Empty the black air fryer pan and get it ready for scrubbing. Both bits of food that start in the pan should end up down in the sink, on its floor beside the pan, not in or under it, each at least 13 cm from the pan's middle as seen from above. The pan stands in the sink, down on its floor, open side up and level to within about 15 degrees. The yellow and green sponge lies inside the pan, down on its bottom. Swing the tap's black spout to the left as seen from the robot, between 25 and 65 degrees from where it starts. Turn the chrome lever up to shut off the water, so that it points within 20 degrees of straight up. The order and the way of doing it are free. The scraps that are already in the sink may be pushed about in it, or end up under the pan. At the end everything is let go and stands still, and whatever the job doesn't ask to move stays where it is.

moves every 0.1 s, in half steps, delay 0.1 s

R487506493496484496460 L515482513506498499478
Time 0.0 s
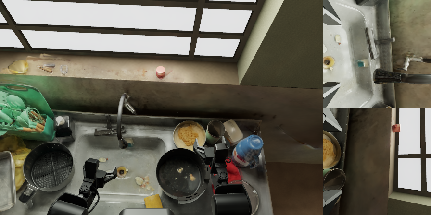C562 R552750354492529595600499509107e560778238 L439785333517560578598500479107e417776221

R471514485493470491460 L530464527512498497478
R476516482493468487460 L541452536517498496484
R474518481493466487480e584472486 L541450538518498496500
R476518482493466487493e586468488 L543450536518498496500e497508536
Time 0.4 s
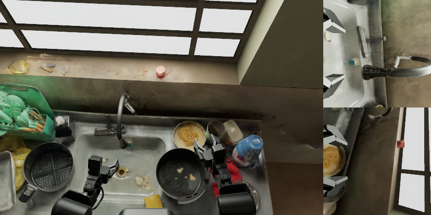C562 R544753350468535588593493536059e573774237 L446775340516550585598500482085e419778226

R480520480491468487500 L541452536517498496500e490506541
R478520478491468487500 L536464544514498497500
R478516480493466487500 L537470552512498497500
R478518478493466487500 L533490557504498498500
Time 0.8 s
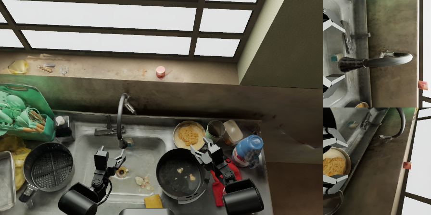C562 R539755346453542578582488556059e586768236 L452768348515542590599500484085e419779234

R480522474493466487500 L524504563498498500500e500504578
R481524470491466489500e563448496 L498510558496500502500e477496568
R481526468491466489500 L471508551496500502500
R485524464491466487500 L446504535496500502500
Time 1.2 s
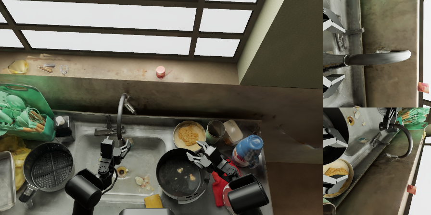C562 R534759340438550561563486576059e598758236 L453770359515544589599500484085e417779246

R488526463491466487500 L432502522e442484517
R492524463493466487500 L420500520498498502500e433480510
R494526459493466487500 L420502520496500502500
R496526459491466487500 L425500525496500502500
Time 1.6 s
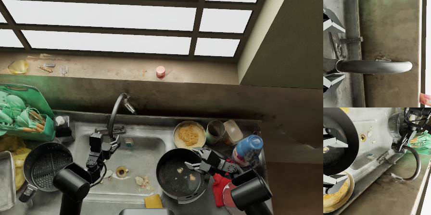C562 R532763331430558541540485590059e607748237 L441770363517546587598499481085e408776249

R498526460491466487500 L427500529496500504500
R502522460493466487500 L432500534
R504522460493466489500 L434500538498500502500
R508522459493466489500 L438500542496502502500e449468527
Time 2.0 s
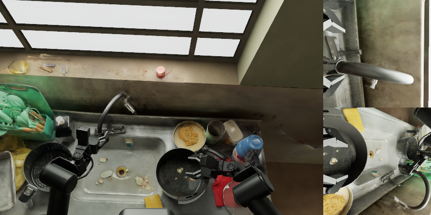C562 R531768322427566518514488598059e612740238 L428770369518549585598499479085e399772253

R510524457493466487500 L437498546e449464531
R514522457493466487500 L441498549498500502500
R516522455491466489500 L447500547496502502500
R518522458493466489500 L467500527
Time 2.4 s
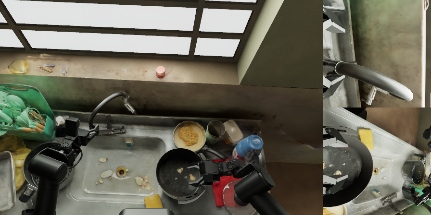C562 R534772312431572495487494599059e615734241 L417770379520551584597499477085e391766258

R520520458493466487500 L487498509
R512512477497480492500
R510510481497484494500
R513512473495480493500
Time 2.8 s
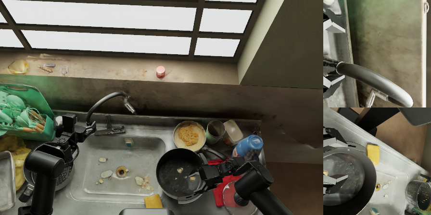C562 R536776305438576480469499595059e616732243 L415770380519551584598500478085e390764260

R513512473497480494500
R507506487498488496500
R507506489498490498500
R507506487498488498500
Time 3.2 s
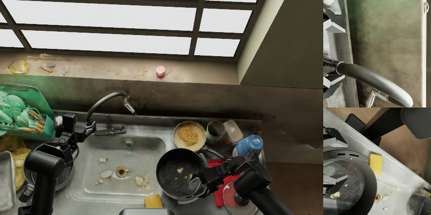C562 R539777301444578471457502590059e616732244 L415770380519551584598500478085e390764260

R505508486498490496500
R505506490498492496500
R505504490498492498500
R503504490498490498500e503488508
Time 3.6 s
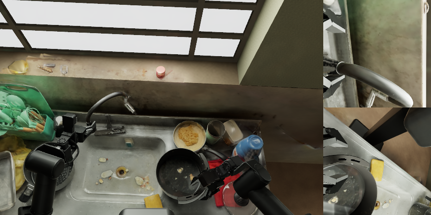C562 R540779298448578466451505587059e616731245 L415770380519551584598500478085e390764260

R505506488498490498500e505486509
R505502494
hold
hold
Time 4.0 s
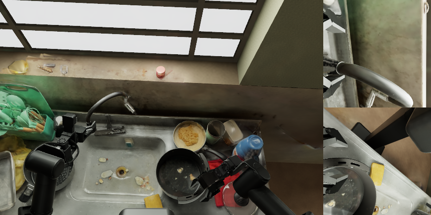C562 R540779297450579464448506585059e616731245 L415770380519551584598500478085e390764260

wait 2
R498526498
R494550497
R491562493
R491562493498502500500
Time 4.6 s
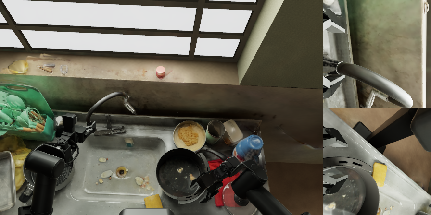C562 R540789297450579465448506585059e615734245 L415770380519551584598500478085e390764260

R495536493498502500460
R496510496500502502460
R498502500502500500460
R500502500500500500472
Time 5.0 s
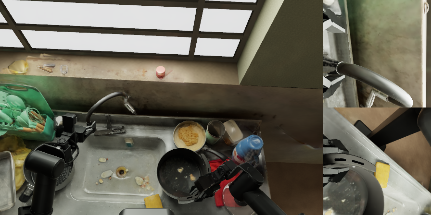C562 R539791296449579464449506586027e614735245 L415770380519551584598500478085e390764260

R500478500500502500474e510476505 L498484480
R498456496500502500474e516462506 L496468459
R499442494502498498474 L496460453
R492438495 L499460452
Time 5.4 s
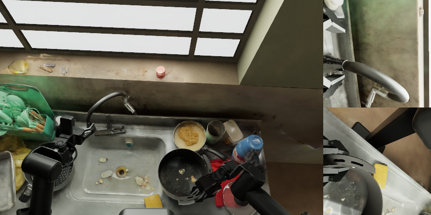C562 R539784294450578464450507586025e616730245 L414764372518552583598500478085e389764258

R496462500 L499476472e489496485
R498486502 L499490492e489494491
R498494502
R498494502
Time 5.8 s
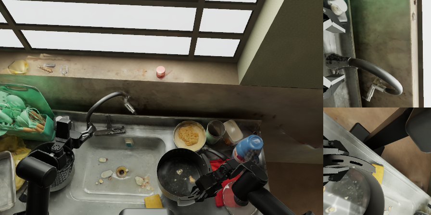C562 R539781294450579464449507586025e617728245 L414762370518551584598500478085e388764257

R498494502
R498494502
R498496502
hold
hold
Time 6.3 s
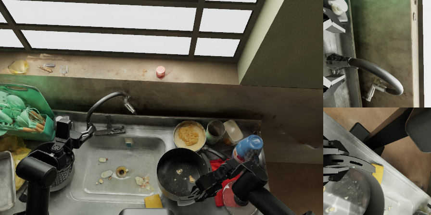C562 R538780294450579465449506586025e616730247 L414762370518552584598500478085e388764257

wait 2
R475500506502494498490
R450500513507488495490
R432498516509486495490
R432496518511486495490 Le483488492
R432498520511484495490e461532571 Le479486492
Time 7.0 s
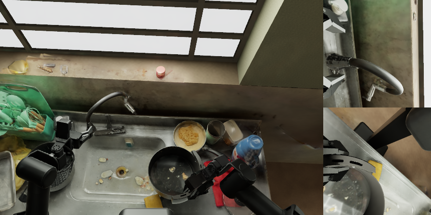C562 R528781297457583465442504581025e610740255 L415761370519551584598500478085e388764256

R436500522509484495490e462518577 L496504500
R439502526507484495490
R439504526502484498490
R437506526500486500490
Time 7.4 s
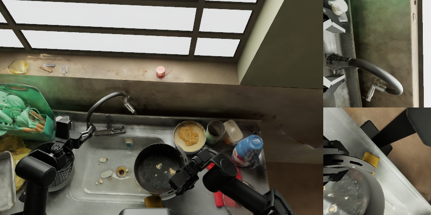C562 R513781303464586463432503573025e600745270 L414762370519551584598500478085e385762255

R441508530500486500490e457492570 Le479484492
R441508530500486500490e461480573 Le479482492
R446508535502486496490 L498504500
R444512535502484498490
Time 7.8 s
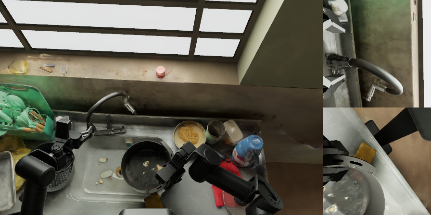C562 R501782309468586460424503565025e590745283 L414762370518552584598500478085e384761255

R445518531500484500490
R453534528500488500490e457480548
R459546524500490500490e464476543 Le484488494
R478556522500492496490 Le484488494
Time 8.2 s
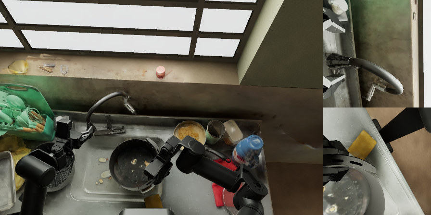C562 R492789314471586457419502558025e580746290 L414762370519551584598500478085e383760255

R483562514
R489568509498498498490
R493570505498496498490e481504508
R494570503e481502508
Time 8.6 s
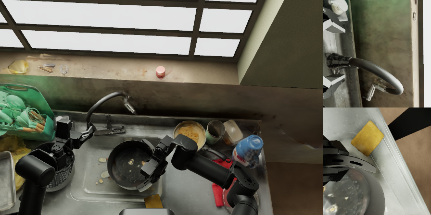C562 R489801316473586456417502556025e576746292 L414762370519551584598500478085e382759254

R495566508500496498490
R495558506 L508516481495510506461
R498552500 L516532459491522513461
R500546498 L519540450486526519472
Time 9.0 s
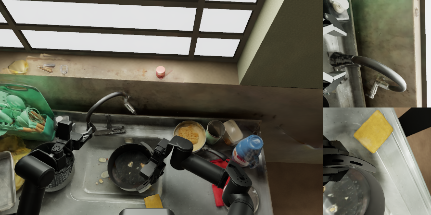C562 R489812317474586456416503554025e572748293 L416765366523555580596503471055e379756252

R500542498 L519542450486528519491
R498524498500500500528 L523542452486528519500
R502512496498500498528 L527544452486528519500
R506480497498504498523 L530540459486528517500
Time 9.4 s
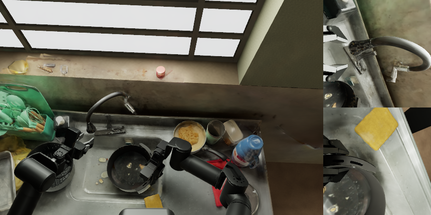C562 R488816318473586456416502554045e571749293 L421774356530566569587511451046e371748249

R504450498500508498507 L530538465486526517500
R504452500500508498500 L522524478491518513500
R497456512500512502500 L528524481493520513500
R494452524497518506500 L539532476488528517500
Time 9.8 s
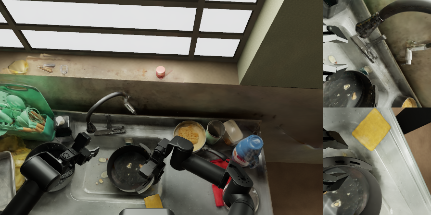C562 R487805319469585458421501561051e574747293 L427782350533576556574515435046e368740254

R486462543497528512460 L546536476486530519500
R481478554496534516460 L546534482488530519500
R481490556494534518460 L551532487488530517500
R480494560492534517479 L555532489488530517500
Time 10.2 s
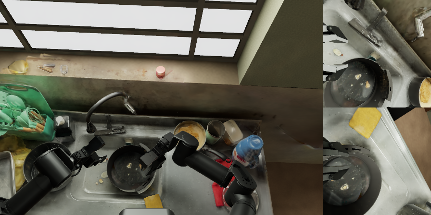C562 R482798331449579465437493577003e574747293 L437790345533585540556517419046e370738265

R482494563492534517494 L561530494488530517500
R482494563494534518500 L561530496486528517500
R484494561494534516500 L560530500488528517500
R486494561492534515500 L560530500488530517500
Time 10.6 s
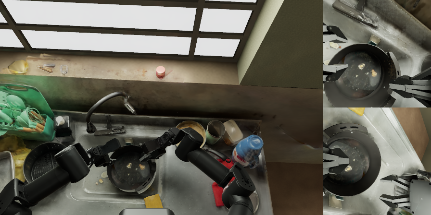C562 R478795343434571476456489589000e572749292 L447796344530592527539514409046e376739277

R488494561492536515500 L558530498488530517500
R490494563492536515500 L556532499488528519500
R490494561492534515500 L556532499488528519500
R492494562492536515500 L554534501488528519500
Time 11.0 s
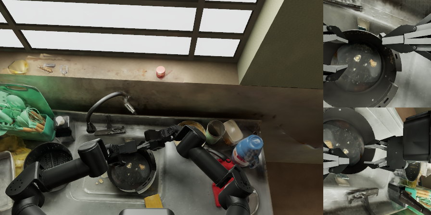C562 R475791357421561492481488597000e570751291 L459804343522597512517508402046e387737292

R496494562492534515500 L550538501488528517500
R496496562492534517500 L546542500491526515500
R498496564492534515500 L540548502495518510500
R500498562492534515500 L536552501500512504500e540510518
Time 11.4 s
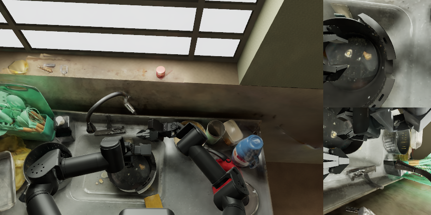C562 R474787373414549514511491599000e566754291 L470814343513599502498502400046e398735302

R503502536495520508500 L520532500500506502500
R503506528495516506500 L514530497500506500500
R503502536495520510500 L518532504
R501502536493520509500 L516536498498504500500
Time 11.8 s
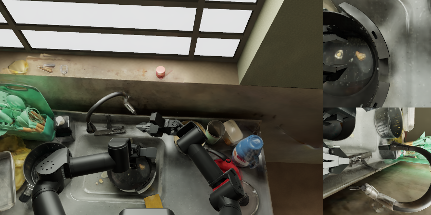C562 R474785380413543524523494597000e563755291 L473820343513599502495503400046e403737303

R502508520494512503500 L510524497
R501508514496510504500e502496504 L508518499500504500500
R502508518498512504500e502494504 L510518499
R504510517498508502500 L510518497
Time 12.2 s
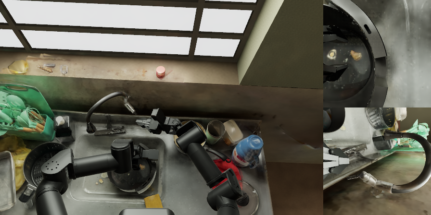C562 R474784385414539531533497594000e561754292 L475825343513599501493502400046e405739303

R503510512496506502500 L506516499500502500500
R501508510496508502500 L506514501
R501506510498508502500 L506512501500502500500
R501508508498506502500 L508512499
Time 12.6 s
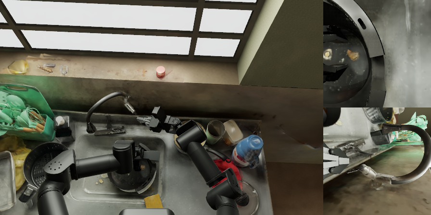C562 R474783388414538535537498593000e560754292 L476827343513599501492502400046e407740303

R501510508496506502500e502494504 L506512499500504500500
R501512506e505492507 L504508498
R502514500
R502514496
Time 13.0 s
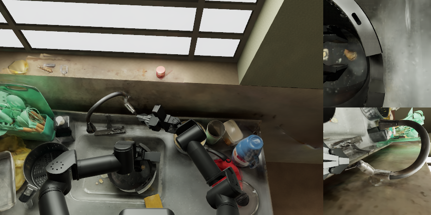C562 R474782390415536537540500592000e560753293 L477829343513599501490502401046e407741303

R502514496
R502514496
R502514496
R502510498
R502508498
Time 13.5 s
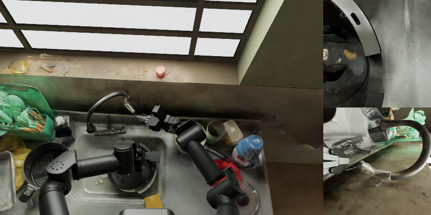C562 R474783389415537537540500592000e560753293 L477829343513599501490502401046e408741303

R502506498
hold
hold
hold
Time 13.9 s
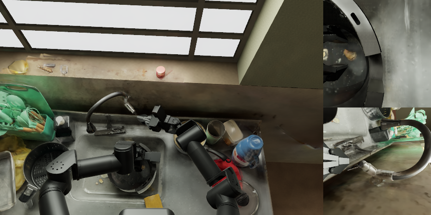C562 R474785390415538537540501592000e558753294 L477829342513599501490502401046e408741303

hold
R481504508
R462508516
R452504521
R459504526
R491500529
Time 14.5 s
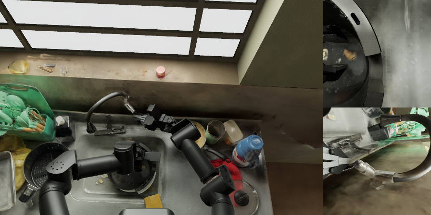C562 R467786393415538537540501592000e553751296 L477829342513599501490502401046e408741303

R519494532
R533480533e508468523 L506520499497500494500
R529464533e514468521 L512542497495500485500
R522454524 L504546496497498490500
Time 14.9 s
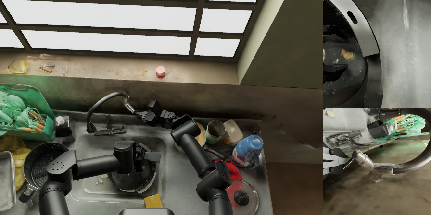C562 R471784399415539536540501592000e551746300 L479834342519598499489501401046e408743302

R512448517 L498536496
R503444508 L498518500498498500468
R496442502 L502504500498500500468
R488448495 L500500500500500500479
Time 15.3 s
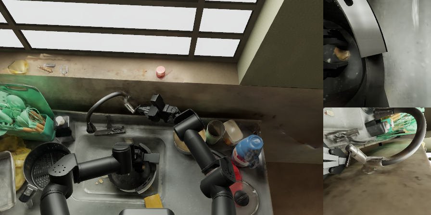C562 R473777400416539537540501591000e554743301 L479837343520598499490501400021e408745301

R483454490 L500502496500500500494
R479458486e520488504 L498478498500500500494
R479462486e520486504 L496452498500500500494
R487478491 L487436505500500500504
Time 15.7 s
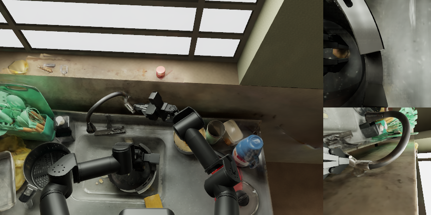C562 R470769398416538538541501591000e557742302 L479833341519598498490500401021e406743301

R492488495 L483434506
R509478493 L471440507
R523464490 L465444507
R529454491 L459446508
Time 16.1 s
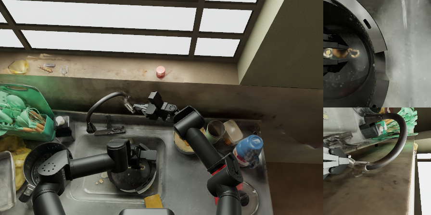C562 R472766397416539537541501591000e561741301 L473822341519598497490499401021e400737301

R533452491 L459446506
R537454493 L459448506
R535454493 L461450506
R518470496 L477468506
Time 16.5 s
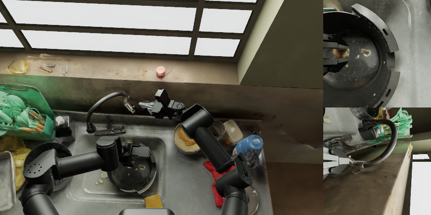C562 R480758395415538537540501591000e568739300 L464811342519598498490500401021e392732300

R506486501 L493486505
R498496500
R498496500
R498496500
R498496500
R498496500
hold
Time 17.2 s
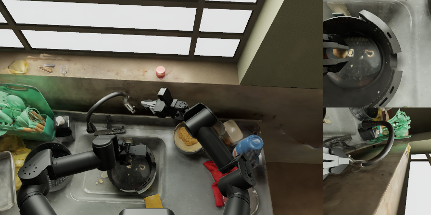C562 R480757395415538537540500592000e571739299 L464810342519598498490500401021e390730298

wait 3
R508508477498504498540 L472500499502498504500
R519516452497508494540 L444500499501496506500
R524524438493508491540 L428502499501494508500
R524524436493508493540 L428502497499496510500
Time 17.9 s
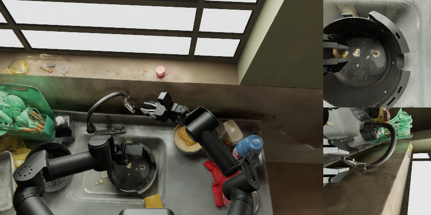C562 R483759387418542540544502590041e575741296 L455810342516599499493501400021e386728296

R524522438495508493540 L430502495499496510500
R524526436493508491540 L430500497501496510500
R522524436493508491535 L428500497501496510500
R524522436495510493522 L428500497501496508500
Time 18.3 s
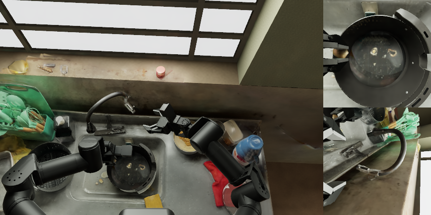C562 R488763373424549543551503586099e584745288 L439810342509600500496500400021e379724291

R524524436495510493510e524528458 L428502497499496508500
R524524436493508491500 L428502497499496510500
R520524436493508493500 L432510497501496510500
R522524438495510491500 L432520497501496510500
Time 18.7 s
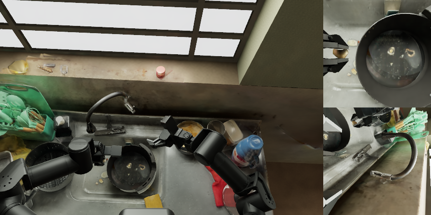C562 R492767362429554546556504582105e588749281 L427810341503600500498500400021e375722287

R520528436493510491500 L450544497499496508500
R518526435493508493500 L468562497
R516526437493508493500 L487572493e510538497
R514528437493510491500e498530462 L495574491e514540499
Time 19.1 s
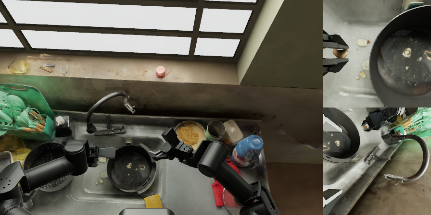C562 R496772349436560548562505578105e590753274 L419820342500600501499501400021e375725285

R512528435493510491500e494532461 L501574494
R508528434493508493500 L499574494
R508530436493508493500 L499572494
R504532434493508493500 L499572494
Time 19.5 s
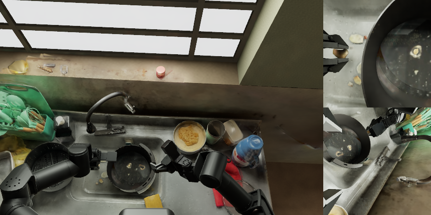C562 R498779335444567549569505572105e590759265 L420836342500600501499501400021e378732286

R502532434493508493500 L499544494498500500520
R502532434493510493500e507510469 L497518492498500500520
R500530438493508493500e509504471 L498474496500500500514
R500534438493506491500 L496444498
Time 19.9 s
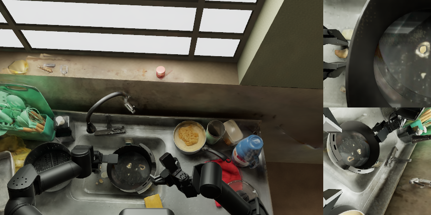C562 R499784324450571550574504567105e590762260 L420838341500600499499499400039e379733286

R498522458495504493500 L498452504
R494520461494504495500 L500450504
R496520461496506496500 L498438500
R492524453494504497500e504504478 L499426506
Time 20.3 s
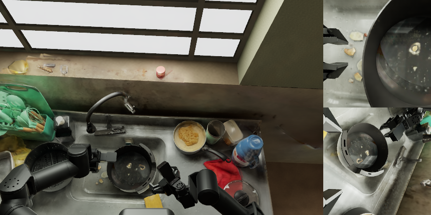C562 R499788317456574550577503564105e589763255 L420826340500600499499499400039e376728285

R495526451494504495500e504504478 L505426507
R497528447495506493500 L514428505
R494524453494504495500 L514438505e494488495
R491526447492504495500 L531456507500504498500e504500504
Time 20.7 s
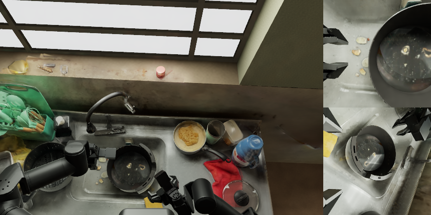C562 R498793308460577549580503561105e589765250 L422811341500600500499500400039e374724285

R494530441493508493500 L552472505499504494500
R491534431493508493500 L564490502499506492507
R491534431493508493500 L566498502501506494507
R491534431491508493500 L566506502499504494500
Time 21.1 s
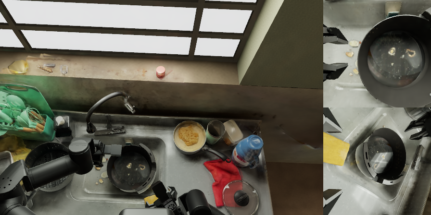C562 R497799296468581549584500555105e586768242 L433808342504600499496500400045e377725288

R492532433491508493500 L568510501499504494500
R494518457494504497500 L562518504499504494500
R496506482 L560526502499504494500
Re493504487 L552540501498498496500
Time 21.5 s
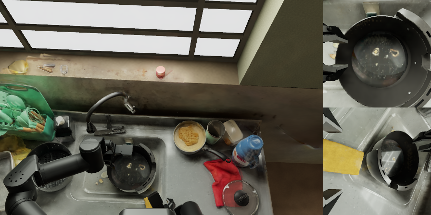C562 R496803288472584546586500552105e583770236 L446810343509600499493499400046e384729293

Re491504487 L546548498498492498500
L524532496498494500500
L516532498498496500500
L516538502500494500500
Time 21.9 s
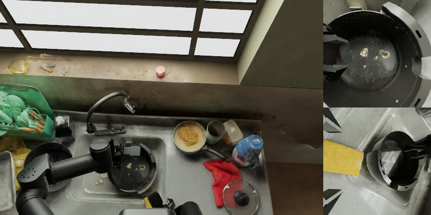C562 R496803288472584546586500552105e583770234 L453817344510599499497499400046e390735296

L518540496498494500500
L510524497
L506520499500496502500
L506522499
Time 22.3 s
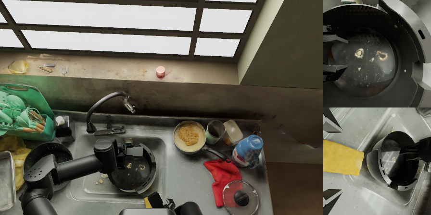C562 R496803288472584546586500552105e582770234 L455823344510600499500499400046e393738296

Re491504489 L508522497
Re489506487 L506518499500498500500
L506516499
L504516498
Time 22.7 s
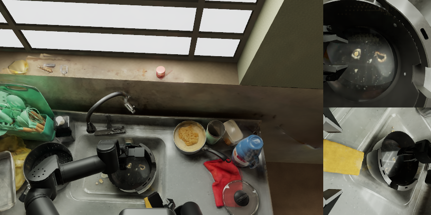C562 R496803288472584546586500552105e582771233 L457826343510600499501499400046e395740297

L504516498500498500500
L506514499
L504510498
L500504498
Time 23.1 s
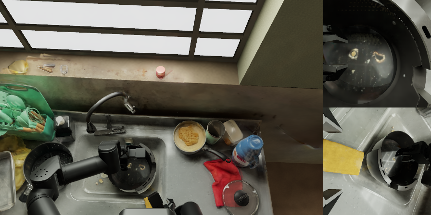C562 R496803288472584546586500552105e581771233 L458828343510600499502499400046e396742297

hold
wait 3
R496526502
R492550503
R492564497 L506518501
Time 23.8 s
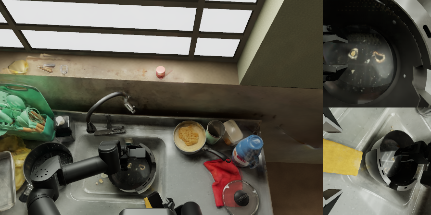C562 R495807289471583547586500551105e582771232 L458828343510600499502499400046e397742297

R492564497 L514536501
R496540496498498498460 L514542497
R501514494498498498460 L510538497
R502502500500500500461 L506532499
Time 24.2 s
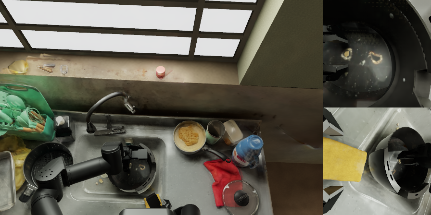C562 R494815289471584547585500552075e582770231 L461836344510599499502499400046e400745296

R502502500500500500481 L502528498
R502502498500500500486 L500516498498498500469
R502502498500500500486 L498506498498498500469
R500498500500500500487 L500500500500500500480
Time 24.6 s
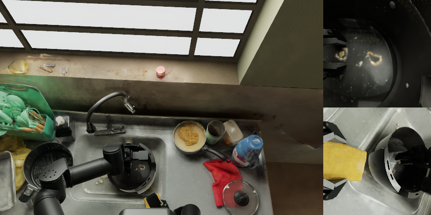C562 R494815289471584547585500552072e582770231 L461839344510599499503499400025e401747296

R500494500 L500502500500500500491
R500486502 L500472500500500500491
R498480504 L500442498500500500491
R495482506 L501444506
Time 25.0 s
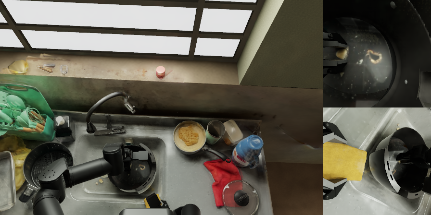C562 R494813289472584546585500552072e581771232 L461834342510599498503498400025e400745297

R493460513e470516503 L501426508
R490434517 L500402502
R488424525 L501396508
R490430525 L501406508
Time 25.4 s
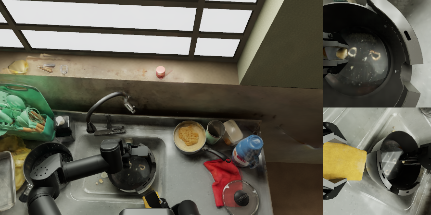C562 R492801291472584546585500552071e575774234 L461815342510599498503498400025e396738299

R494460518 L499446506
R497488510e506498523 L501480506
Re512496517
hold
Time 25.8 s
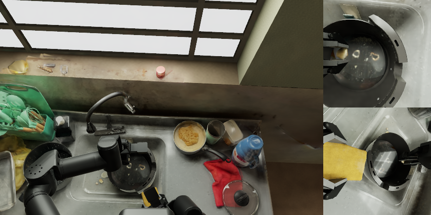C562 R492798293472584547586500552071e572775238 L461810343510599499503499400025e394734300

hold
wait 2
R486500523500494500490 L475500492500506502490
R474502546502490502490 L449500485500510504490
R468500563504488502490e498490584 L435500484501510506490
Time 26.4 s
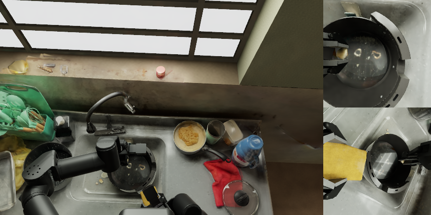C562 R489798296469584545583501555071e572775244 L456810341509600498499498400025e391733298

R468502563504488500490e503484591 L437498482502512504490
R469502567506488501490 L438498480502512504490
R468502565504488500490 L433498482502512504490
R466500563504488500490 L436498480502512504490
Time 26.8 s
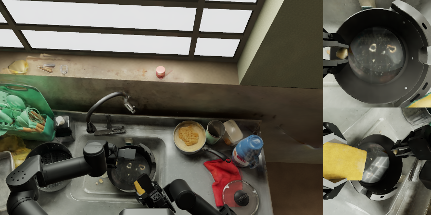C562 R482799309463582543578502563071e570772259 L443810337506600499491499400025e381728291

R466500563506488501490e495474574 L436500480501512506490
R468500563504488502490e501466574 L438500480501512506490
R472502566506488501490 L436498480502512504490
R470502565506490501490 L436504480502512504490
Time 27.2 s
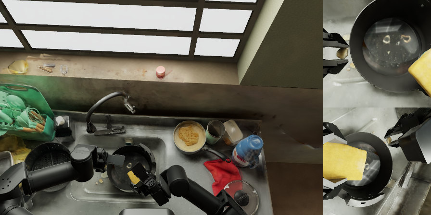C562 R475799321458580542572501570071e568768272 L430810333503600499482500402025e373723283

R466502561504488500490 L438510480502512504490
R468510561504486500490e492462562 L453524483500510504490
R468520557504486500490e497460556 L467536489
R480540544499492492490 L482544494
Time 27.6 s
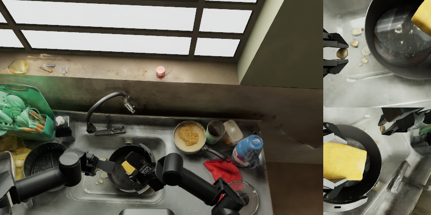C562 R467802333452579539564501577071e564763282 L421814331501600500475500403025e368722277

R485554533493498487490 L488548495
R484562519491500487490 L496550498
R491566511491500487490 L500552496
R493568505489500487490 L500552496
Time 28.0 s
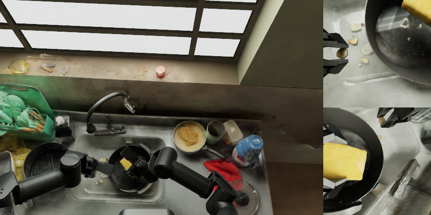C562 R465816337460586532564501577070e556760287 L419825330500600501475501403025e370725277

R495568508491500487490 L500550496
R495566506491500487490 L500550496e512530503
R500564502489500487490 L500550496e514530503
R502552502493500489490 L502550496
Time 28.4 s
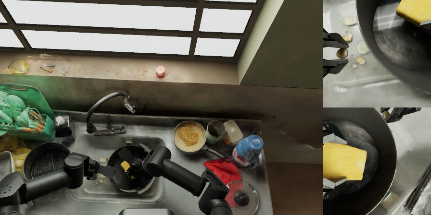C562 R464828338467591526564501577070e551759289 L419834330500600500475500403025e372729279

R502542502497500494490 L502548500
R500522502498500498521e493490511 L500530498500500500516
R500506502500500498521e501488512 L498510496500500500516
R503464506508500503515 L500466498500500500528
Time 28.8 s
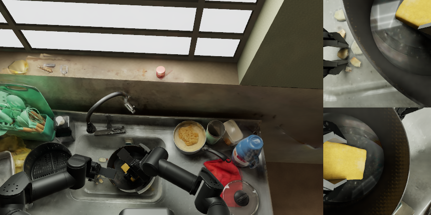C562 R464832338469592525564500577088e550758290 L419839329500600500476500403041e373730279

R504434504511500511500 L498430500498498500519
R504408502514500517500 L499400508502496498511
R508396499516500520500 L499386510504494498500
R515392495518500522517 L501380508502494498500
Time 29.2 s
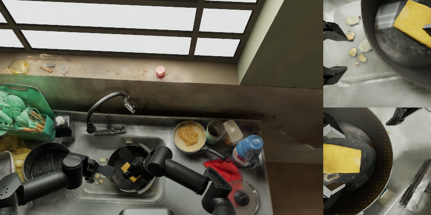C562 R464816338460586533564500577089e558757289 L418822329500600499478499402056e369725276

R522394496520500522517 L501380510502496496500
R523406494516500520512 L499392510504496496500
R520416496514500517500 L497404510
R510452499509500511500 L501444506
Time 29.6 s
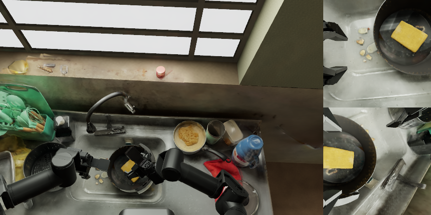C562 R469797337449575542564500577107e569757286 L418801329501600499481499402056e365718271

R504486500 L501482508
L502498502
hold
hold
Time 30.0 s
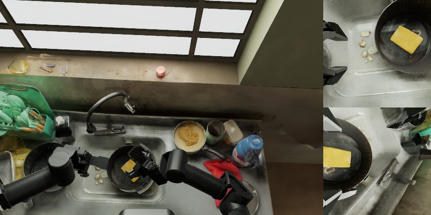C562 R469795337447573543564500577107e572757285 L418798330502600500481500402056e365717270

hold
hold
hold
hold
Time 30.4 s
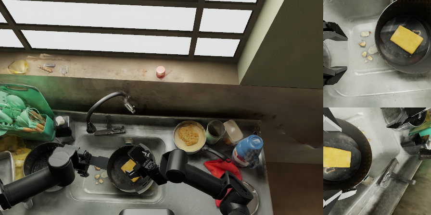C562 R469795337447573543564500577107e572757285 L418798330502600500481500402056e365717270

hold
hold
hold
hold
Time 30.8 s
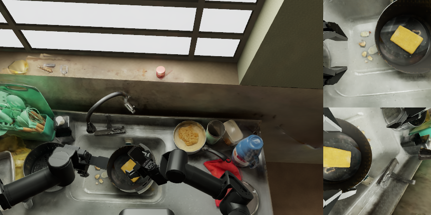C562 R469795337447573543564500577107e572757285 L418798330502600500481500402056e365717270

hold
hold
hold
hold
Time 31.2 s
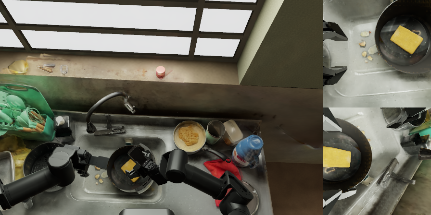C562 R469795337447573543564500577107e572757285 L418798330502600500481500402056e365717270

done
